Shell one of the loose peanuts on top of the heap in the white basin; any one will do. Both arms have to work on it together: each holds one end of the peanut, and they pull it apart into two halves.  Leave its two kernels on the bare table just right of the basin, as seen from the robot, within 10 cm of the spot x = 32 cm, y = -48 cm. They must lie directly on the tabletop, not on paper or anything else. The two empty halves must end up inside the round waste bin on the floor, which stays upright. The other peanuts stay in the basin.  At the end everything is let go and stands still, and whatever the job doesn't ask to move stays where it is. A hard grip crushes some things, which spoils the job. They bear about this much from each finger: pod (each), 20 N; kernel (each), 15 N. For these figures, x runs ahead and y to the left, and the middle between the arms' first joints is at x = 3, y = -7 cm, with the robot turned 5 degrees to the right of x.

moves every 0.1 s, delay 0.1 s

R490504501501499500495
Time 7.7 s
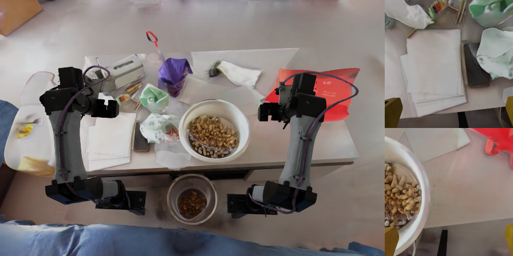C562 R579675355502590544600499497095 L415673361503589546600501492095

R480508503501497500495
R463513505503495501494
R452514507505494501494
R445514508507494501494
R444514511508495501494
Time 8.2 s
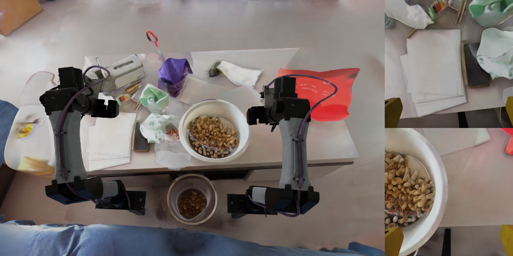C562 R563683356496591542600500509084 L415673361503589546600501492095

R444515514509497501494
R445515515509497502494
R445515516510498502494
R444514517510498503494
R443517519509498503494
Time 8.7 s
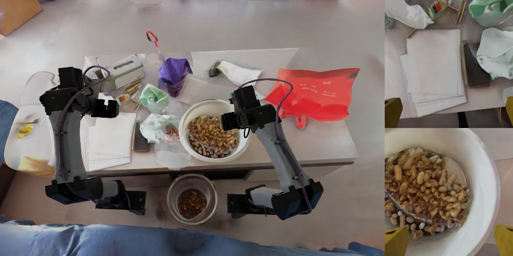C562 R539691358490588546597499523074 L415673361503589546600501492095

R443520519508497503494
R446523520508498503494
R448525519508497503494
R455530520508498503494
R461535520508499503494
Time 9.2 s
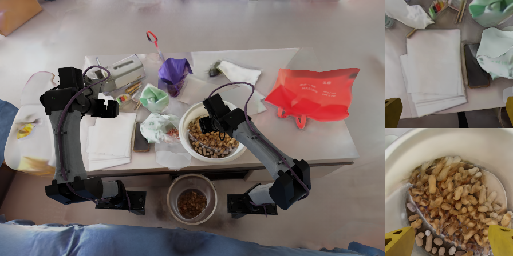C562 R518704362485586548595499532063 L415673361503589546600501492095

R474539519507501503494
R482541519506502503494
R489533518506502503494
R490525517506502503494
R492510514506502504494
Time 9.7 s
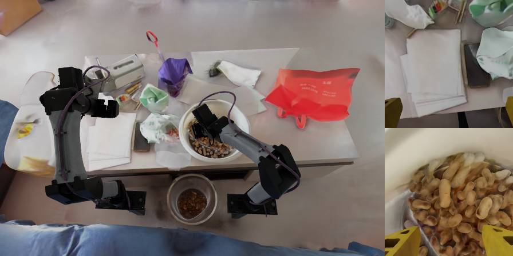C562 R512721365485586549594498533054 L415673361503589546600501492095

R494501512505501503494
R496497509504501502494
R497498506503501501494
R498499504502501501494
R499500504502501501494
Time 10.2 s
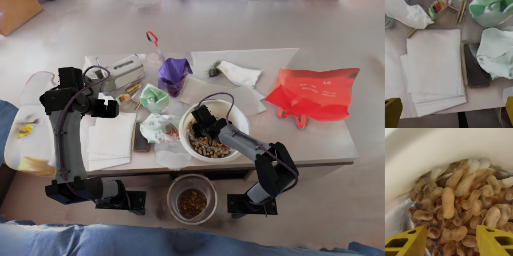C562 R511722367483584552594499533042 L415673361503589546600501492095

R500500504502501500494
R500501502501501500494
R501502501500501499494
R501502500500501499494
hold
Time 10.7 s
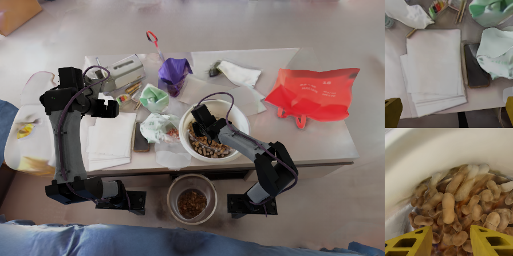C562 R510722369483583554595499532031 L415673361503589546600501492095

hold
hold
hold
R497508501
R494515503
R494520504
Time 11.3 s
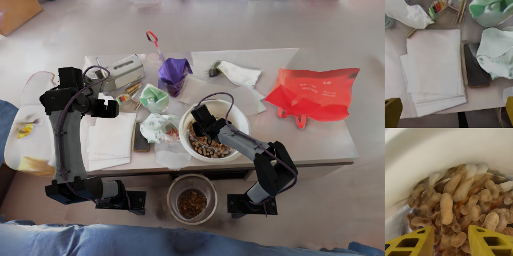C562 R511723369484583554595498531030 L415673361503589546600501492095

R494520503
R494515503
R493512504
R493511505
R494511504
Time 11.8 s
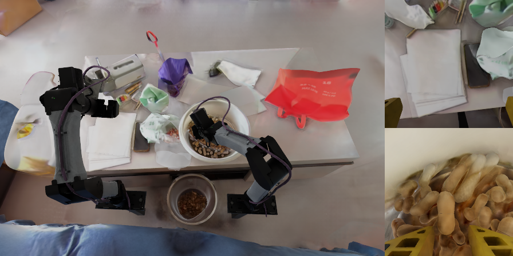C562 R510732370485584553595498531030 L415673361503589546600501492095

R495506503
R496502502
R497502500
R498502499
R498502499
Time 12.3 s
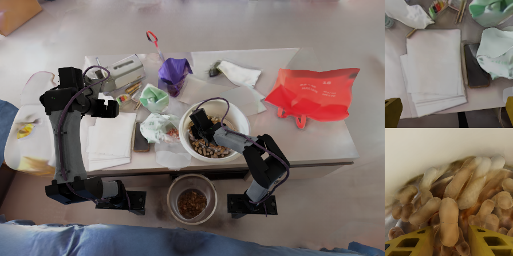C562 R509733371484582554595499531030 L415673361503589546600501492095

R499502499
R499502498
R499502498
R499502498
R499502498
R500502498
R500502498
R500502498
R500502498499500500495
R500502498499500500495
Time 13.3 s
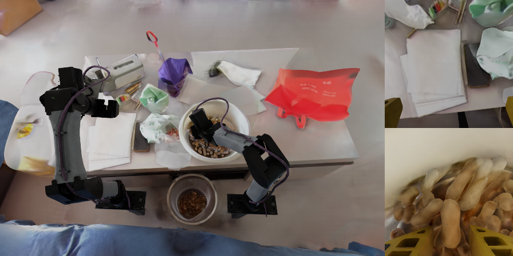C562 R509733371483582555595499531029 L415673361503589546600501492095

R501502499499500500494
R502502499499501500494
R502502499499501500494
R502502499499501500494
R503502499499501499495
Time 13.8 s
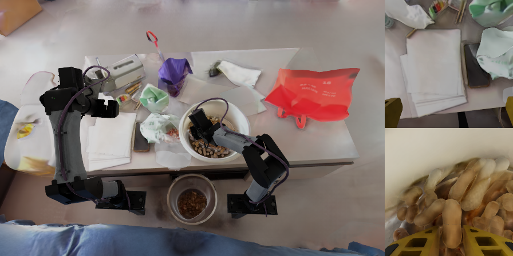C562 R508733371483582555595499531019 L415673361503589546600501492095

R503502499
R503502499
R502502499
R502502499499500499507
R502502499
R502502499
R502501499
R502501499
R501501498
R501501498
R501501498
R501501499
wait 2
R502488499500497500500 L509502500502505498495
R503476498500493500500 L518504501505510495495
R506456495500484500500 L534506501509518490494
R507436495501476502500 L547503502514525487494
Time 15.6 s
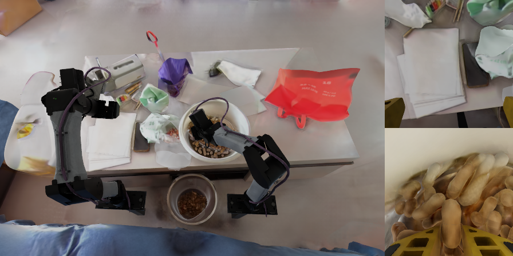C562 R511733368484586549593497535018 L418676360508589546599498487088

R504429498504468505500 L557500503518530484494
R498429501507462508500 L560499505520532483494
R497443497507458508500 L562498507521534482494
R497454494506456507500 L562497508521534482494
R496456494507455508500 L562495508522534481494
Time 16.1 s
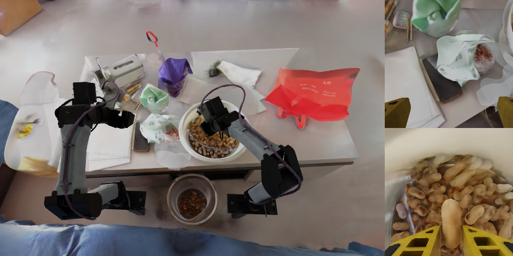C562 R518718365468588534575501567018 L438682360541576550586484452077

R495452495509454509500 L562494506522534481494
R495452495509454509500 L562493505523535480494
R496456494508454509500 L562491504524535480494
R498462492507455508500 L562490503524535479494
R500465490506456508500 L561490502523535479494
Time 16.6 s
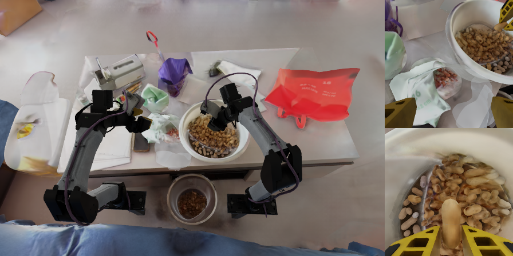C562 R521708363453587515539505592018 L457686360571558541560480423067

R499468490506463508500 L561492502523534479494
R498471491506469508500 L561494501522534479494
R496477493506479508500 L563495500522532480494
R494481497506487508500 L563495500521530481494
R493483501507493507500 L561497499518524483494
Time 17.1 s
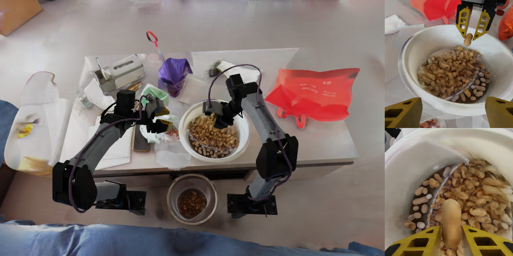C562 R523702359448585494502507600018 L484691361594533514518489402055

R493484505508496507500 L558497499515518486494
R493484508508497507500 L553499500511511489494
R492484508508498507500 L550501501508506492494
R493484509507499506500 L542502503506502494494
R495487508506500505500 L535503505504499496494
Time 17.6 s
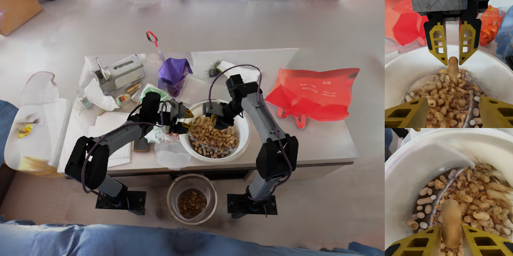C562 R522701359446584494498505600018 L505696360598522499500498400044

R498490505505500503500 L521499506504498497494
R499494502503500502500 L511494507503498497494
R500496500 L504491506503498497494
R501498499 L503492505503499498494
L502493504502500498494
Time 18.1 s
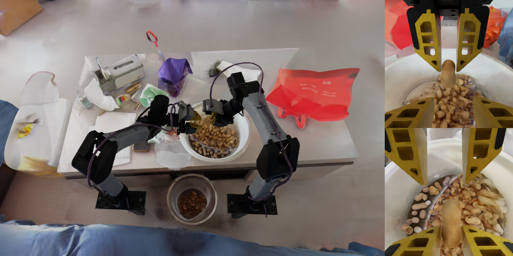C562 R521698361443582498497501600018 L510697360598521502502499400033

L502494503
R501502499 L502494502
R500502499 L502495502
L501496501
L501498500
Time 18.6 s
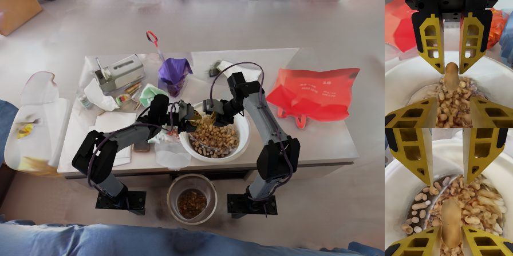C562 R521698361443582498497501600018 L510696361598520502502501400030

hold
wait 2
L508501500500501502500
L516502501500502503500
L520503500500502503500
L518507499499500503500
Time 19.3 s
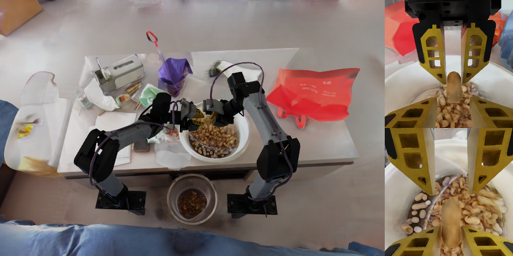C562 R521698361443582498497501600018 L515694362598519500499501400030

L510508500499499503500
L504507501499498503500
L501504503500498502500
L500503502
L500504501
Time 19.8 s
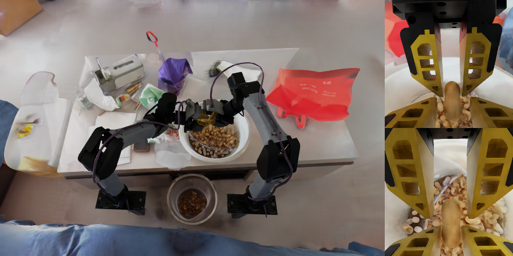C562 R521698361443582498497501600018 L517696361598520499499501400030

L500504501
L500504501
L500503500
hold
hold
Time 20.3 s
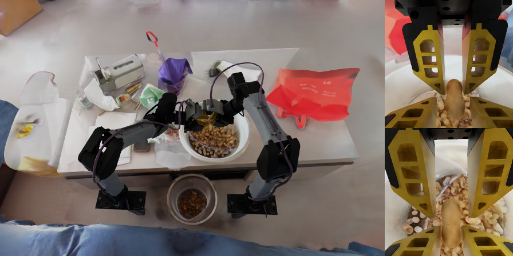C562 R521698360443582498497501600018 L517696362598522500500500400029

hold
hold
hold
L500499500500500500495
L500499500500500500495
L500500500500500500494
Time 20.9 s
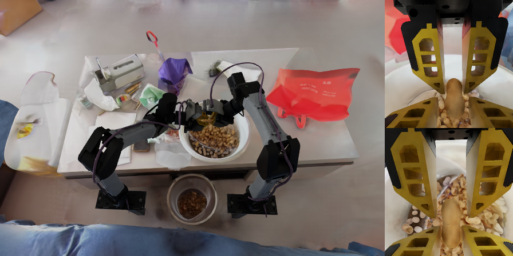C562 R521698360443582498497501600018 L517697362598522500500501400026

L500499500500500500494
L500499500500500500494
L500499500500500500494
hold
hold
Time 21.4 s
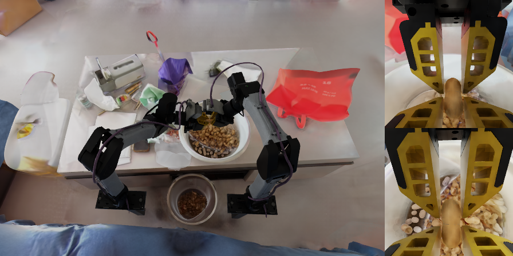C562 R521698361443582498498501600018 L517697362597522500500500400018

hold
L500499500500500500507
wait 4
R504500500 L497499500
R507500500 L493499500
R508500500 L491499500
R510500500 L490499498
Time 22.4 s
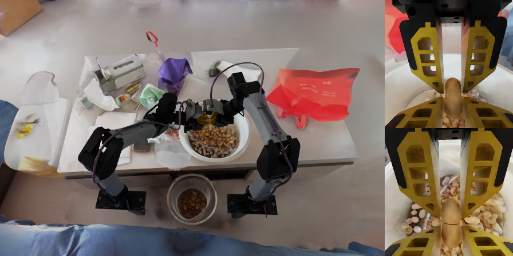C562 R521698361443582498497501600018 L517697362597523500500501400018

R512500500 L488499497
R514500500 L486499497
R512500500 L487499497
R505500498 L490499494
R502500497 L492501492
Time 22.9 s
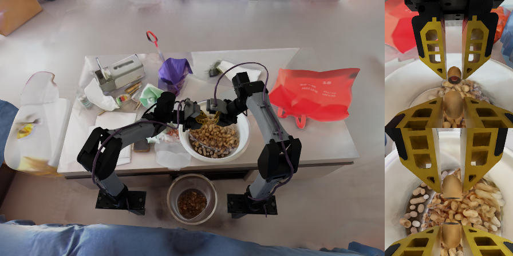C562 R525698361443582499499501600018 L515696363597523501501501400018

R502500497 L493501493
R502500497 L493501493
R502499498 L493501494
R501499498 L494500495
R501499499 L497499497
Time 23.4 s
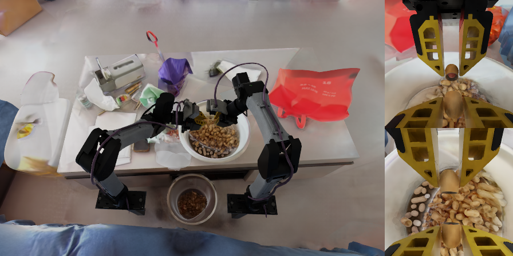C562 R525699361443582498498501600018 L514697362597523500500501400018

L499500498
hold
hold
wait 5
R511498502501505500500
R522498505501510500500
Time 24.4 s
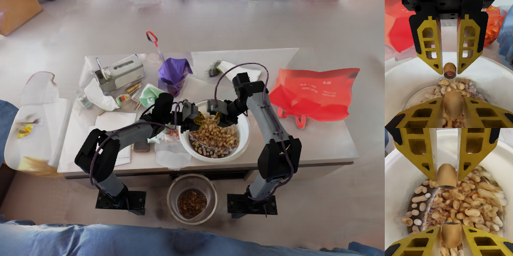C562 R525699361443582498498501600018 L514696361597522500499500400018

R540499508501519501500
R551500512501525501500
R558501515501529502500 L512501499501497500500
R560500517501530502500 L525502497502495500500
R560501518502531502500 L545503497504491500500
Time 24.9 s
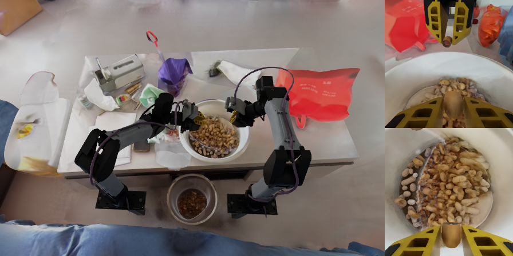C562 R545698363444582514526501597018 L515696361597523500500501400018

R560501518502531503500 L561505496505487500500
R560503518502531503500 L571507502506483501500
R561504519502531503500 L574504509507479500500
R561509519502531503500 L574499514508477499500
R561513520503531503500 L572497515509476498500
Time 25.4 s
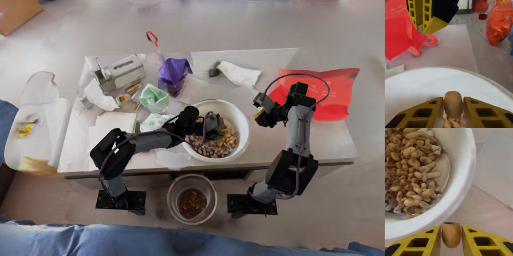C562 R574699367456580540567500574018 L542700352596526511510508401018

R560522520502530503500 L571499514508476498500
R560528521502529502500 L571501512508476498500
R557535522502527502500 L570504511507477499500
R555539522502526502500 L569506509507477500500
R546533520502521501500 L567512508506477501500
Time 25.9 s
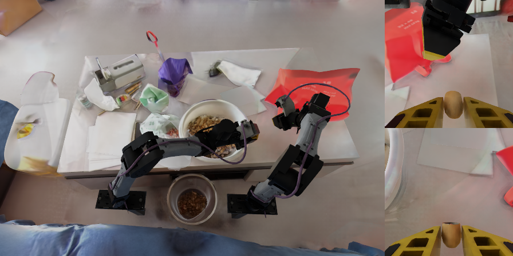C562 R593708370469579553587502548018 L570699350593522531527518405018

R538525519503518500500 L566517506505477503500
R525514516503511499500 L557532505504477506500
R515508513503507499500 L548545504504478510500
R509506510502504500500 L525564504502480515500
R506507508501503500500 L507576505501482518500
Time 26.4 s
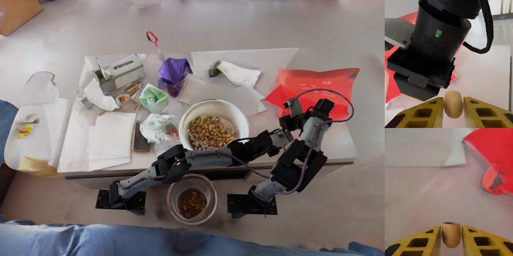C562 R603714374479578559594500534018 L599703347583518552547525415018

R505508506 L493581505501484520500
R505508505 L491573504502486518500
R504507505 L490566503503488516500
R502505503 L491561499504489516500
R501502502 L492546497507495517500
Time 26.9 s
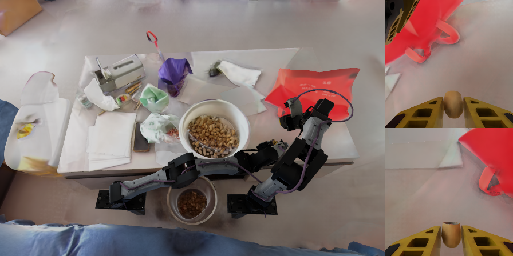C562 R605716375479578560595501532018 L596727348570535562551536422018

L493533498510500519500
L493521500511505521500
L494515502512507521500
L494512502513508522500
L495511501512510521500
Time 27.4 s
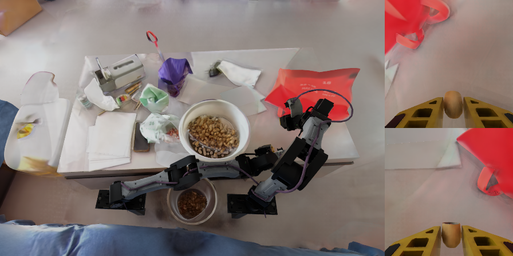C562 R605716375480578560595501531018 L593736346564544563534557425018

L496509500512510521500
L496508501512511521500
L496504502512511520500
L495506503511511521500
L494508503511511521500
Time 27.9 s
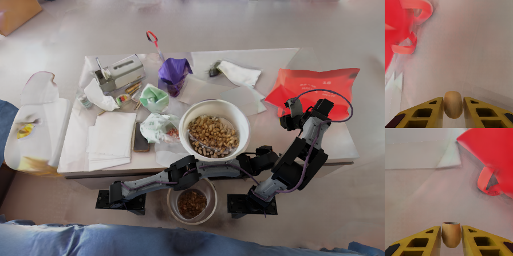C562 R605716375480578560595501531018 L592738345561552560507572431018

L493507504510512520500
L491513504509512520500
L490514504509512521500
L491509503509512520500
L492505503509513519500
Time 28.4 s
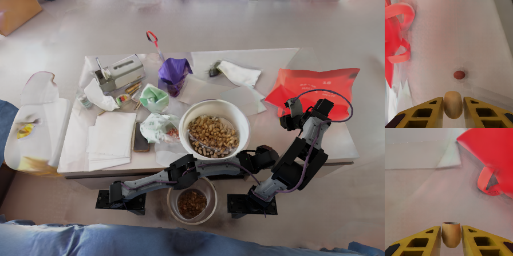C562 R605716375480578560595501531018 L589739346557558557482577439018

L493502502509513518500
L492504503509513518500
L493503503509512517500
L494502503508510515500
L496502503506507510500
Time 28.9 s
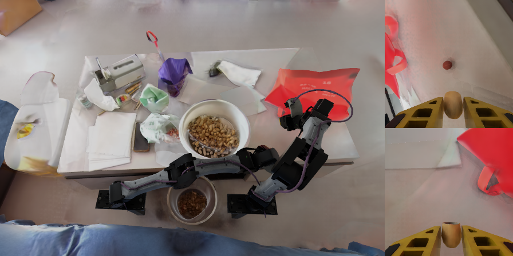C562 R605716375480578560595501531018 L586739345553565555456576453018

L497508503503504507500
L496514503501501505500
L497513504501500503500
L498511504
L498511504
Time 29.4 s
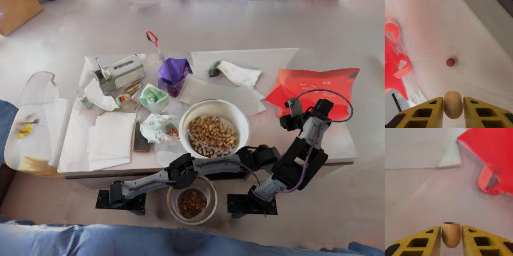C562 R605716375480578560595501531018 L586738345552566554449575458018

L499509504
L500507504
L500507502
L500508501
L500508500
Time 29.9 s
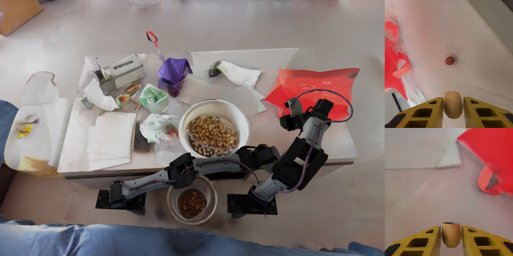C562 R605716375480578560595501531018 L586738346552566554449575458018

L499506500
L499503500
hold
L500497500
L500497500
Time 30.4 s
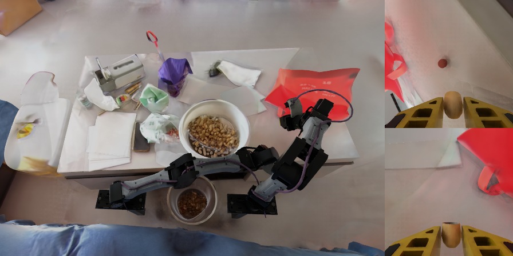C562 R605716375480578560595501531018 L586741346551566555448575458018

L500497500
L500497500
L500498499
L500498499
L500498499
L500498499
L501497499
L501496499
L501496499
L501488497496497496500
L501480494493495492500
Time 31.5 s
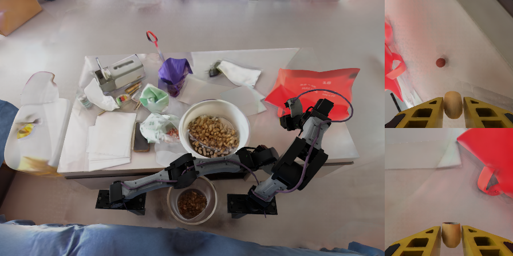C562 R605716375480578560595501531018 L585741346551566555448574457018

L501465490487490485500
L501449485482487479500
L497432482477485475500
L495421478474484473500
L485420473470484475500
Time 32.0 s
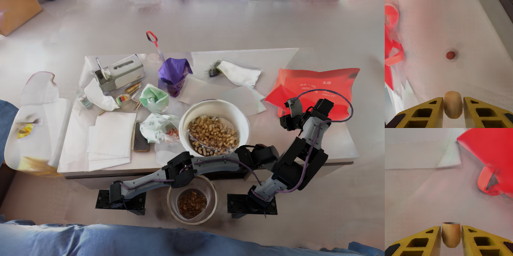C562 R605716375480578560595501531018 L583731344554567551470572437018

L475427469467484478500
L460442465466485486500
L451452463465486491500
L442465462466488496500
L436475461468490501500
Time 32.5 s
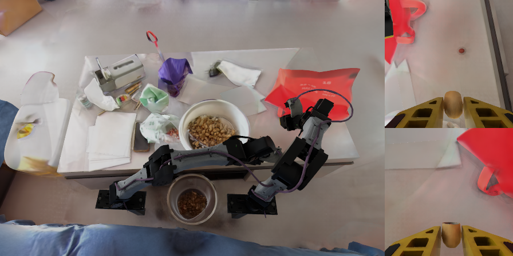C562 R605716375480578560595501531018 L571709335558571539496550414018

R497511495498500500500 L432485461470492505500
R495522490496500499500 L432491461472493507500
R492536484494500498500 L430500461475494510500
R489547479492500497500 L429506462477494512500
R489548479492500496500 L430512463479495513500
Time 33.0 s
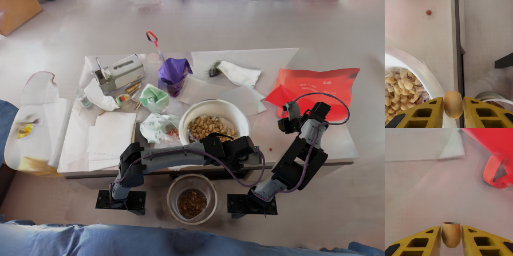C562 R603725371480581555595504530018 L543706321548586518503519402018

R489546481493499494500 L431515463480495514500
R491543482492499493500 L433520463482496515500
R492544482491499493500 L435524463484497516500
R495532488485499491500 L437530464486498516500
R498521491479499490500 L440534464488498517500
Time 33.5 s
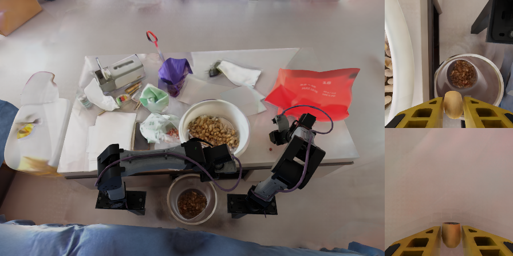C562 R599740364482588545595504530018 L520714311531595505507503400018

R501510494475499489500 L445540465492499517500
R504504494473501488500 L450544468494499516500
R503505488470502489500 L459550474498500514500
R500507481467503490500 L468553480501500511500
R499507477465503490500 L482558487502500506500
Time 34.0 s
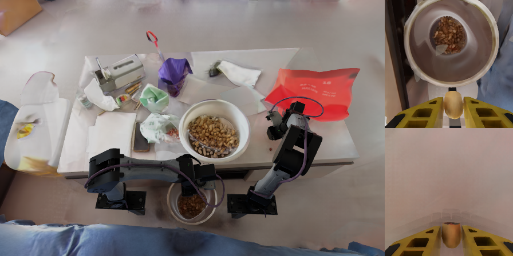C562 R599743367495599516594499534018 L497736298506600498507497400018

R499505476465503489500 L491565493502499504500
R499503476465503489500 L498571498
R500502475465503489500 L503571500
R500500474469503491500 L507569500
R500499474472502492500 L509569499501500496500
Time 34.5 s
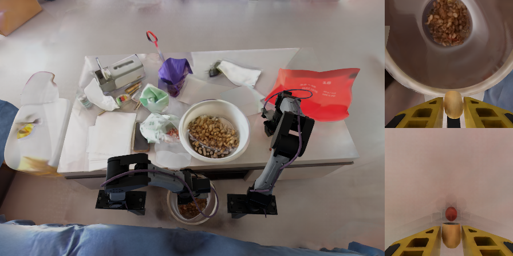C562 R599744367505599485594500533018 L492762297500600499507499400018

R499497474479502494500 L509569499500500496500
R499496478485501496500 L508570499500500496500
R499496480490501498500 L508570499500500496500
R499497484492500498500 L507570499500500496500
R499498487494500499500 L509569499500500496500
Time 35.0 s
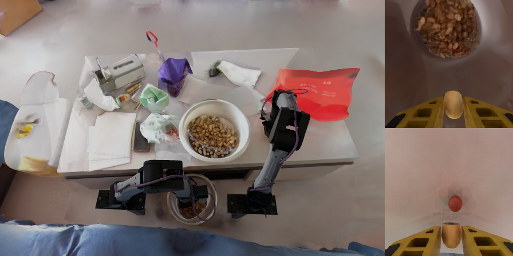C562 R600744364510595470595500531018 L491794297500600499507499400018

R499498488494500499500 L513568500500500496500
R498499489495500499500 L512564500500500496500
R498499492496500500500 L509561499500500497500
R498500495 L504553499
R498501496 L500548498
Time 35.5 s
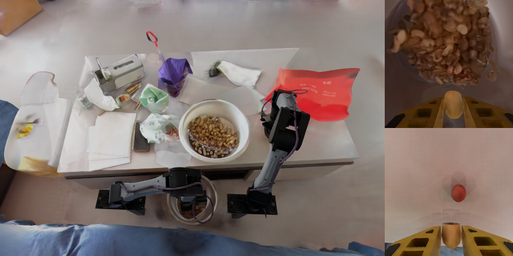C562 R599743361511593465595501531018 L495821297504600500507499400018

R499502498 L497540498
R499502499 L496535498
L494522498
L492512497
L491505497499500503500
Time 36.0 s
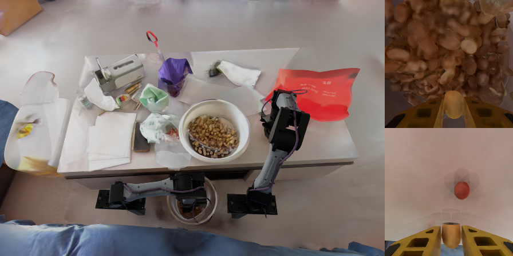C562 R599743361510593465595501531018 L496832297506600500507500400018

L491504497499500504500
L489504497499500504500
L489504497499500504500
L489504497499500504500
L490504498499500504500
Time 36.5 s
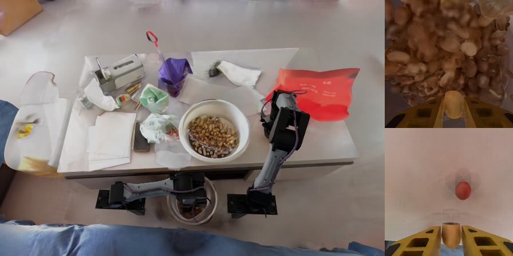C562 R599744361510593464595501531018 L496832297506600500507500400018

L492503498500500503500
L496501499
hold
hold
hold
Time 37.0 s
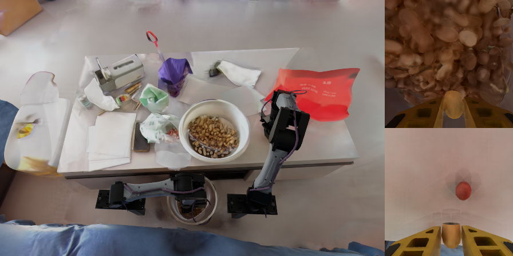C562 R599744361510593464595501531018 L494833296503600500507499400018

hold
hold
L501493501500500500517
L501487500500500500517
L501469501500500500510
L506452501
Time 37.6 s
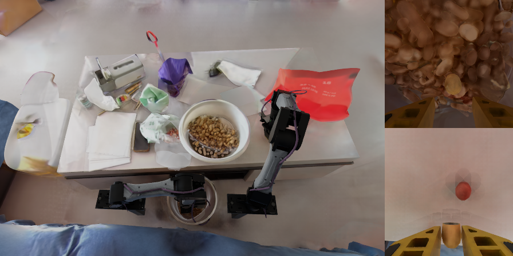C562 R599744361510593464595501531018 L491832296500600499507499400034

L514433502500500496500
L520425502500500495500
L517422502500500495500
L509423501
R496488498502500499500 L501424501
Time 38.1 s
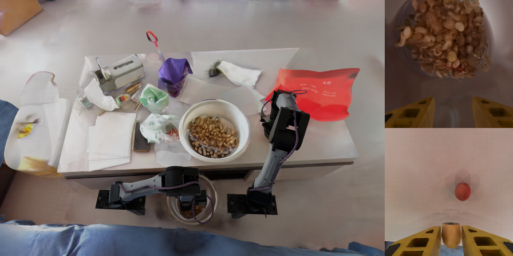C562 R599744361510593465595501531018 L495804297505600500507499400034

R493477497504500498500 L497425501
R486457495508500497500 L496425501
R481436495513500496500 L494425500500500503500
R473424491516499496500 L491426500500500504500
R468425486516499497500 L488426499500500505500
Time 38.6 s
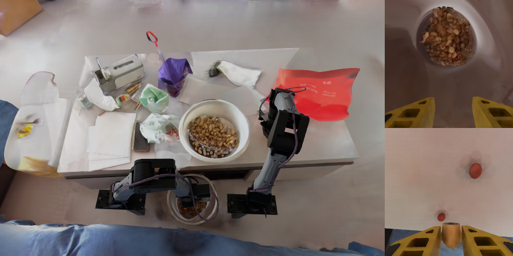C562 R595734360514595471594496533018 L497777297508600500507500400034

R459435479513497499500 L489426500500500505500
R455444476512495500500 L491424501500499503500
R449452472511493502500 L487424506500497502500
R447456470511491503500 L481424510501494501500
R445463467511490505500 L473428517502490500500
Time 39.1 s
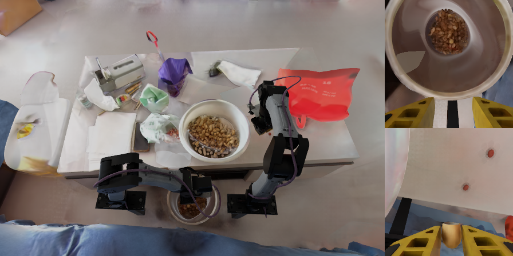C562 R577711355518598491590488543018 L496749297507600500508500400034

R444469465511488507500 L469430525502485498500
R444477462510486508500 L463436533503481496500
R444481462509485509500 L460440536504478494500
R444488461507483510500 L457445539505476493500
R445494460506482511500 L457448540506475492500
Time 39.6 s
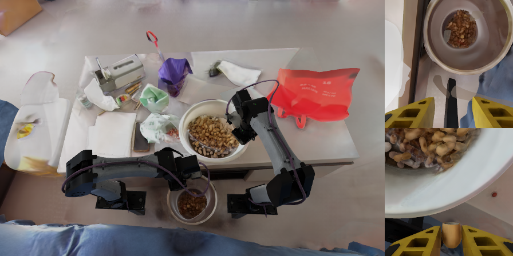C562 R550701339509599507575488565018 L483722310513599506533501406034

R447501458504482511500 L458449541506475491500
R447505459503481512500 L459449541506475490500
R448511461502482512500 L461450539506477490500
R448516463502482512500 L462452537507479490500
R450523464501483510500 L470460528506485492500
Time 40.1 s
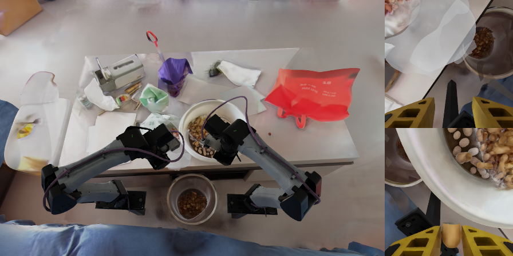C562 R530707320499600506549495587018 L467704328519596519567502425034

R451527465500484510500 L478468520505489493500
R454532467500486508500 L490479509503496495500
R455538469499488507500 L497486503502500496500
R459545472499490505500 L501489500502502496500
R462549475500492504500 L502490501503502496500
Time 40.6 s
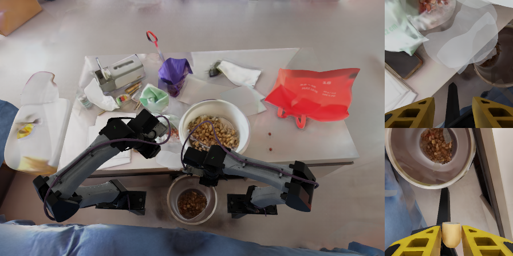C562 R516724303499600500524500597018 L461699332519596522574501433034

R467554480501494504500 L502490502504502496500
R470557484501496505500 L503489503504502496500
R474560491502499507500 L503490503504501496500
R475561497502501509500 L502492503503501496500
R476562501502502511500 L501496502
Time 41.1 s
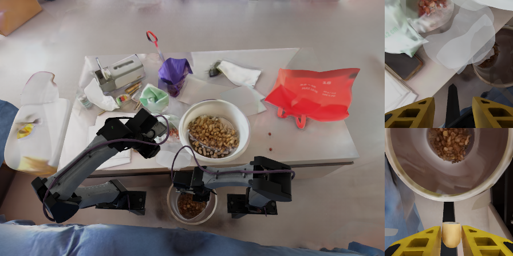C562 R513747295507600499515500599018 L461697332521595524573501432034

R474563504502502512500 L502499502
R473564505502501513500 L503500501
R471564505502501513500 L502500501
R470564505503501514500
R469564505503501514500
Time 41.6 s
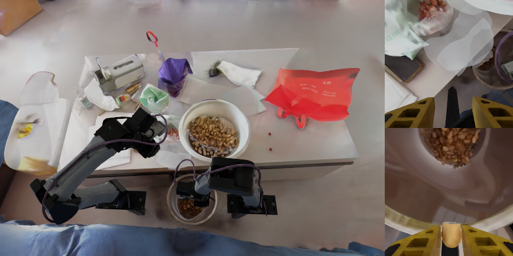C562 R514779295509600498516500599018 L461696333523594525573500432034

R469564505503501514500
R469564506502501513500
R466564506502501514500
R465564507503501514500
R469560506502501513500
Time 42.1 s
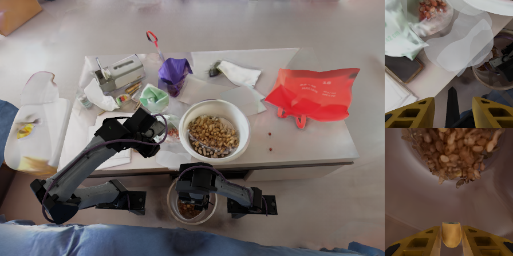C562 R514808295507600499516500599018 L461696333523594525573500432034

R473556506502501511500
R475547505502501510500
R478542505502501509500
R481534504502501508500
R485530503501501506500
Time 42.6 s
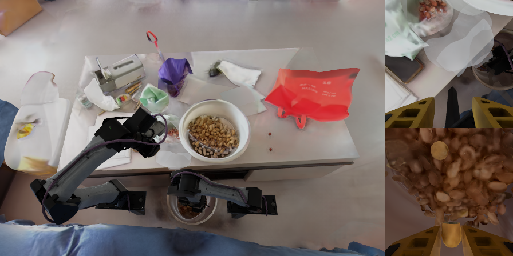C562 R509829295501600500516500599018 L461696333523594525573500432034

R488518503501501505500
R488508503501501504500
R489500503501501504500
R488499503501501504500
R489499503501501504500
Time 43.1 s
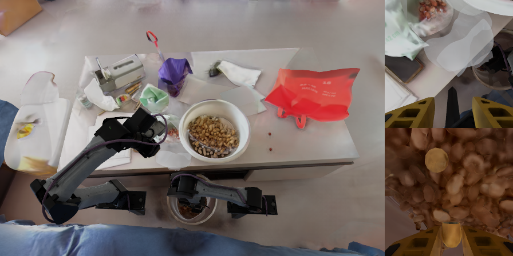C562 R509834295500600500516500599018 L461696333523594525573500432034

R490499503501501503500
R491499503501501503500
R493499502
R495499501
R497499501
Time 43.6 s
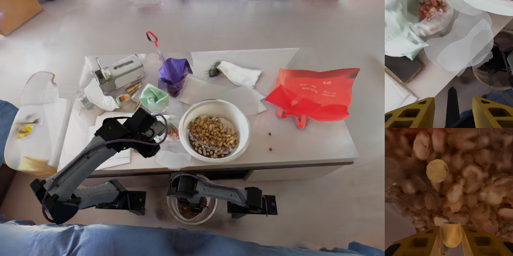C562 R507834296497600501516500599018 L461696333523594525573500432034

R498499501
R499499501
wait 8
R498493500500500500517
R498487500500500500517
R498470500500500500510
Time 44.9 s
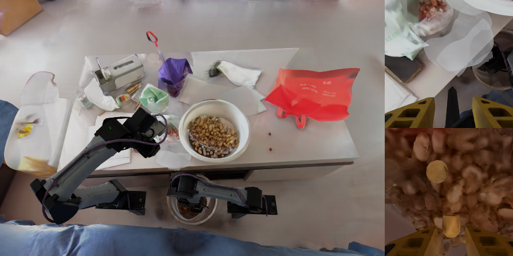C562 R507834296497600501517500599029 L461696333523594525573500432034

R499456500
R500442500
R500435500
R501432500
R504432499
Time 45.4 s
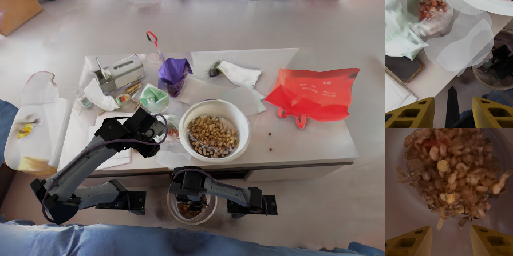C562 R504809296494600501517500599034 L461696333523594525573500432034

R508433499499500496500
R513434498499500495500
R514434498499500494500
R516434497499500493500
R518435497498500492500
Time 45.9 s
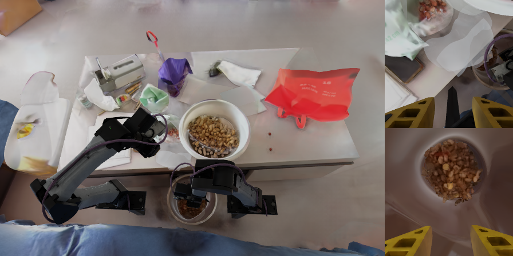C562 R501779297489599502517500599034 L461696333523594525573500432034

R521435496498500490500
R521435496498500490500
R518433497498500490500
R517434497498500491500
R517436497498500491500
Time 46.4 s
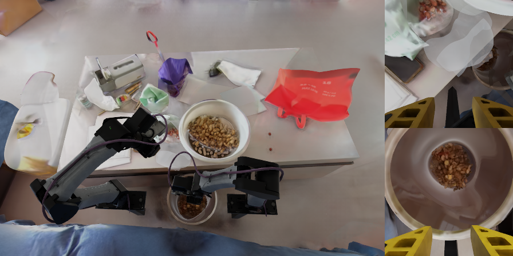C562 R502751297490599502517500599034 L461696333523594525573500432034

R518449497498500491500
R517460497499500491500
R516478497499500492500
R512490498499500493500
R508495499499500496500
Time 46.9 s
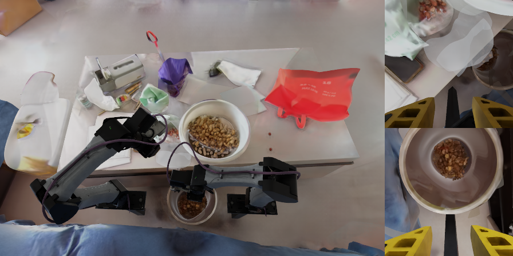C562 R506737296496600501517500599034 L461696333523594525573500432034

R503496500
R499496500
R498496500
R497496500
R498497500
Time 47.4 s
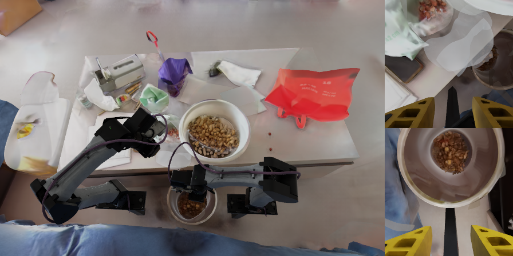C562 R507736296497600501517500599034 L461696333523594525573500432034

hold
hold
hold
hold
hold
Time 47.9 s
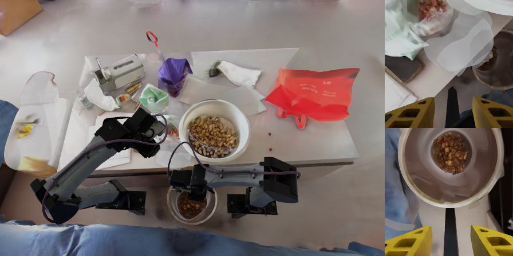C562 R507736296497600501517500599034 L461696333523594525573500432034

hold
hold
hold
hold
hold
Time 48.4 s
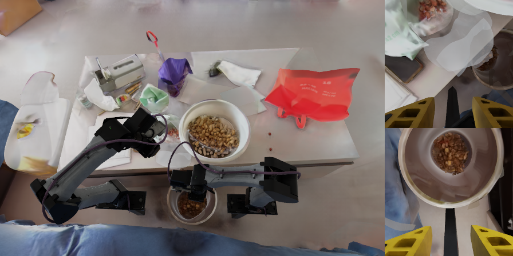C562 R506736296497600501517500599034 L461696333523594525573500432034

hold
hold
hold
hold
hold
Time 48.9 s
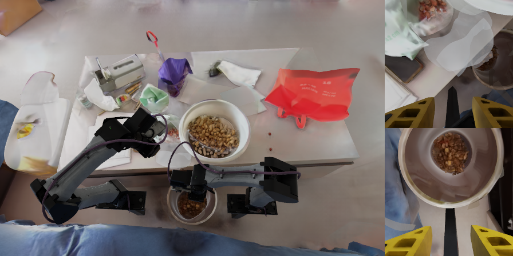C562 R506736296497600501517500599034 L461696333523594525573500432034

done
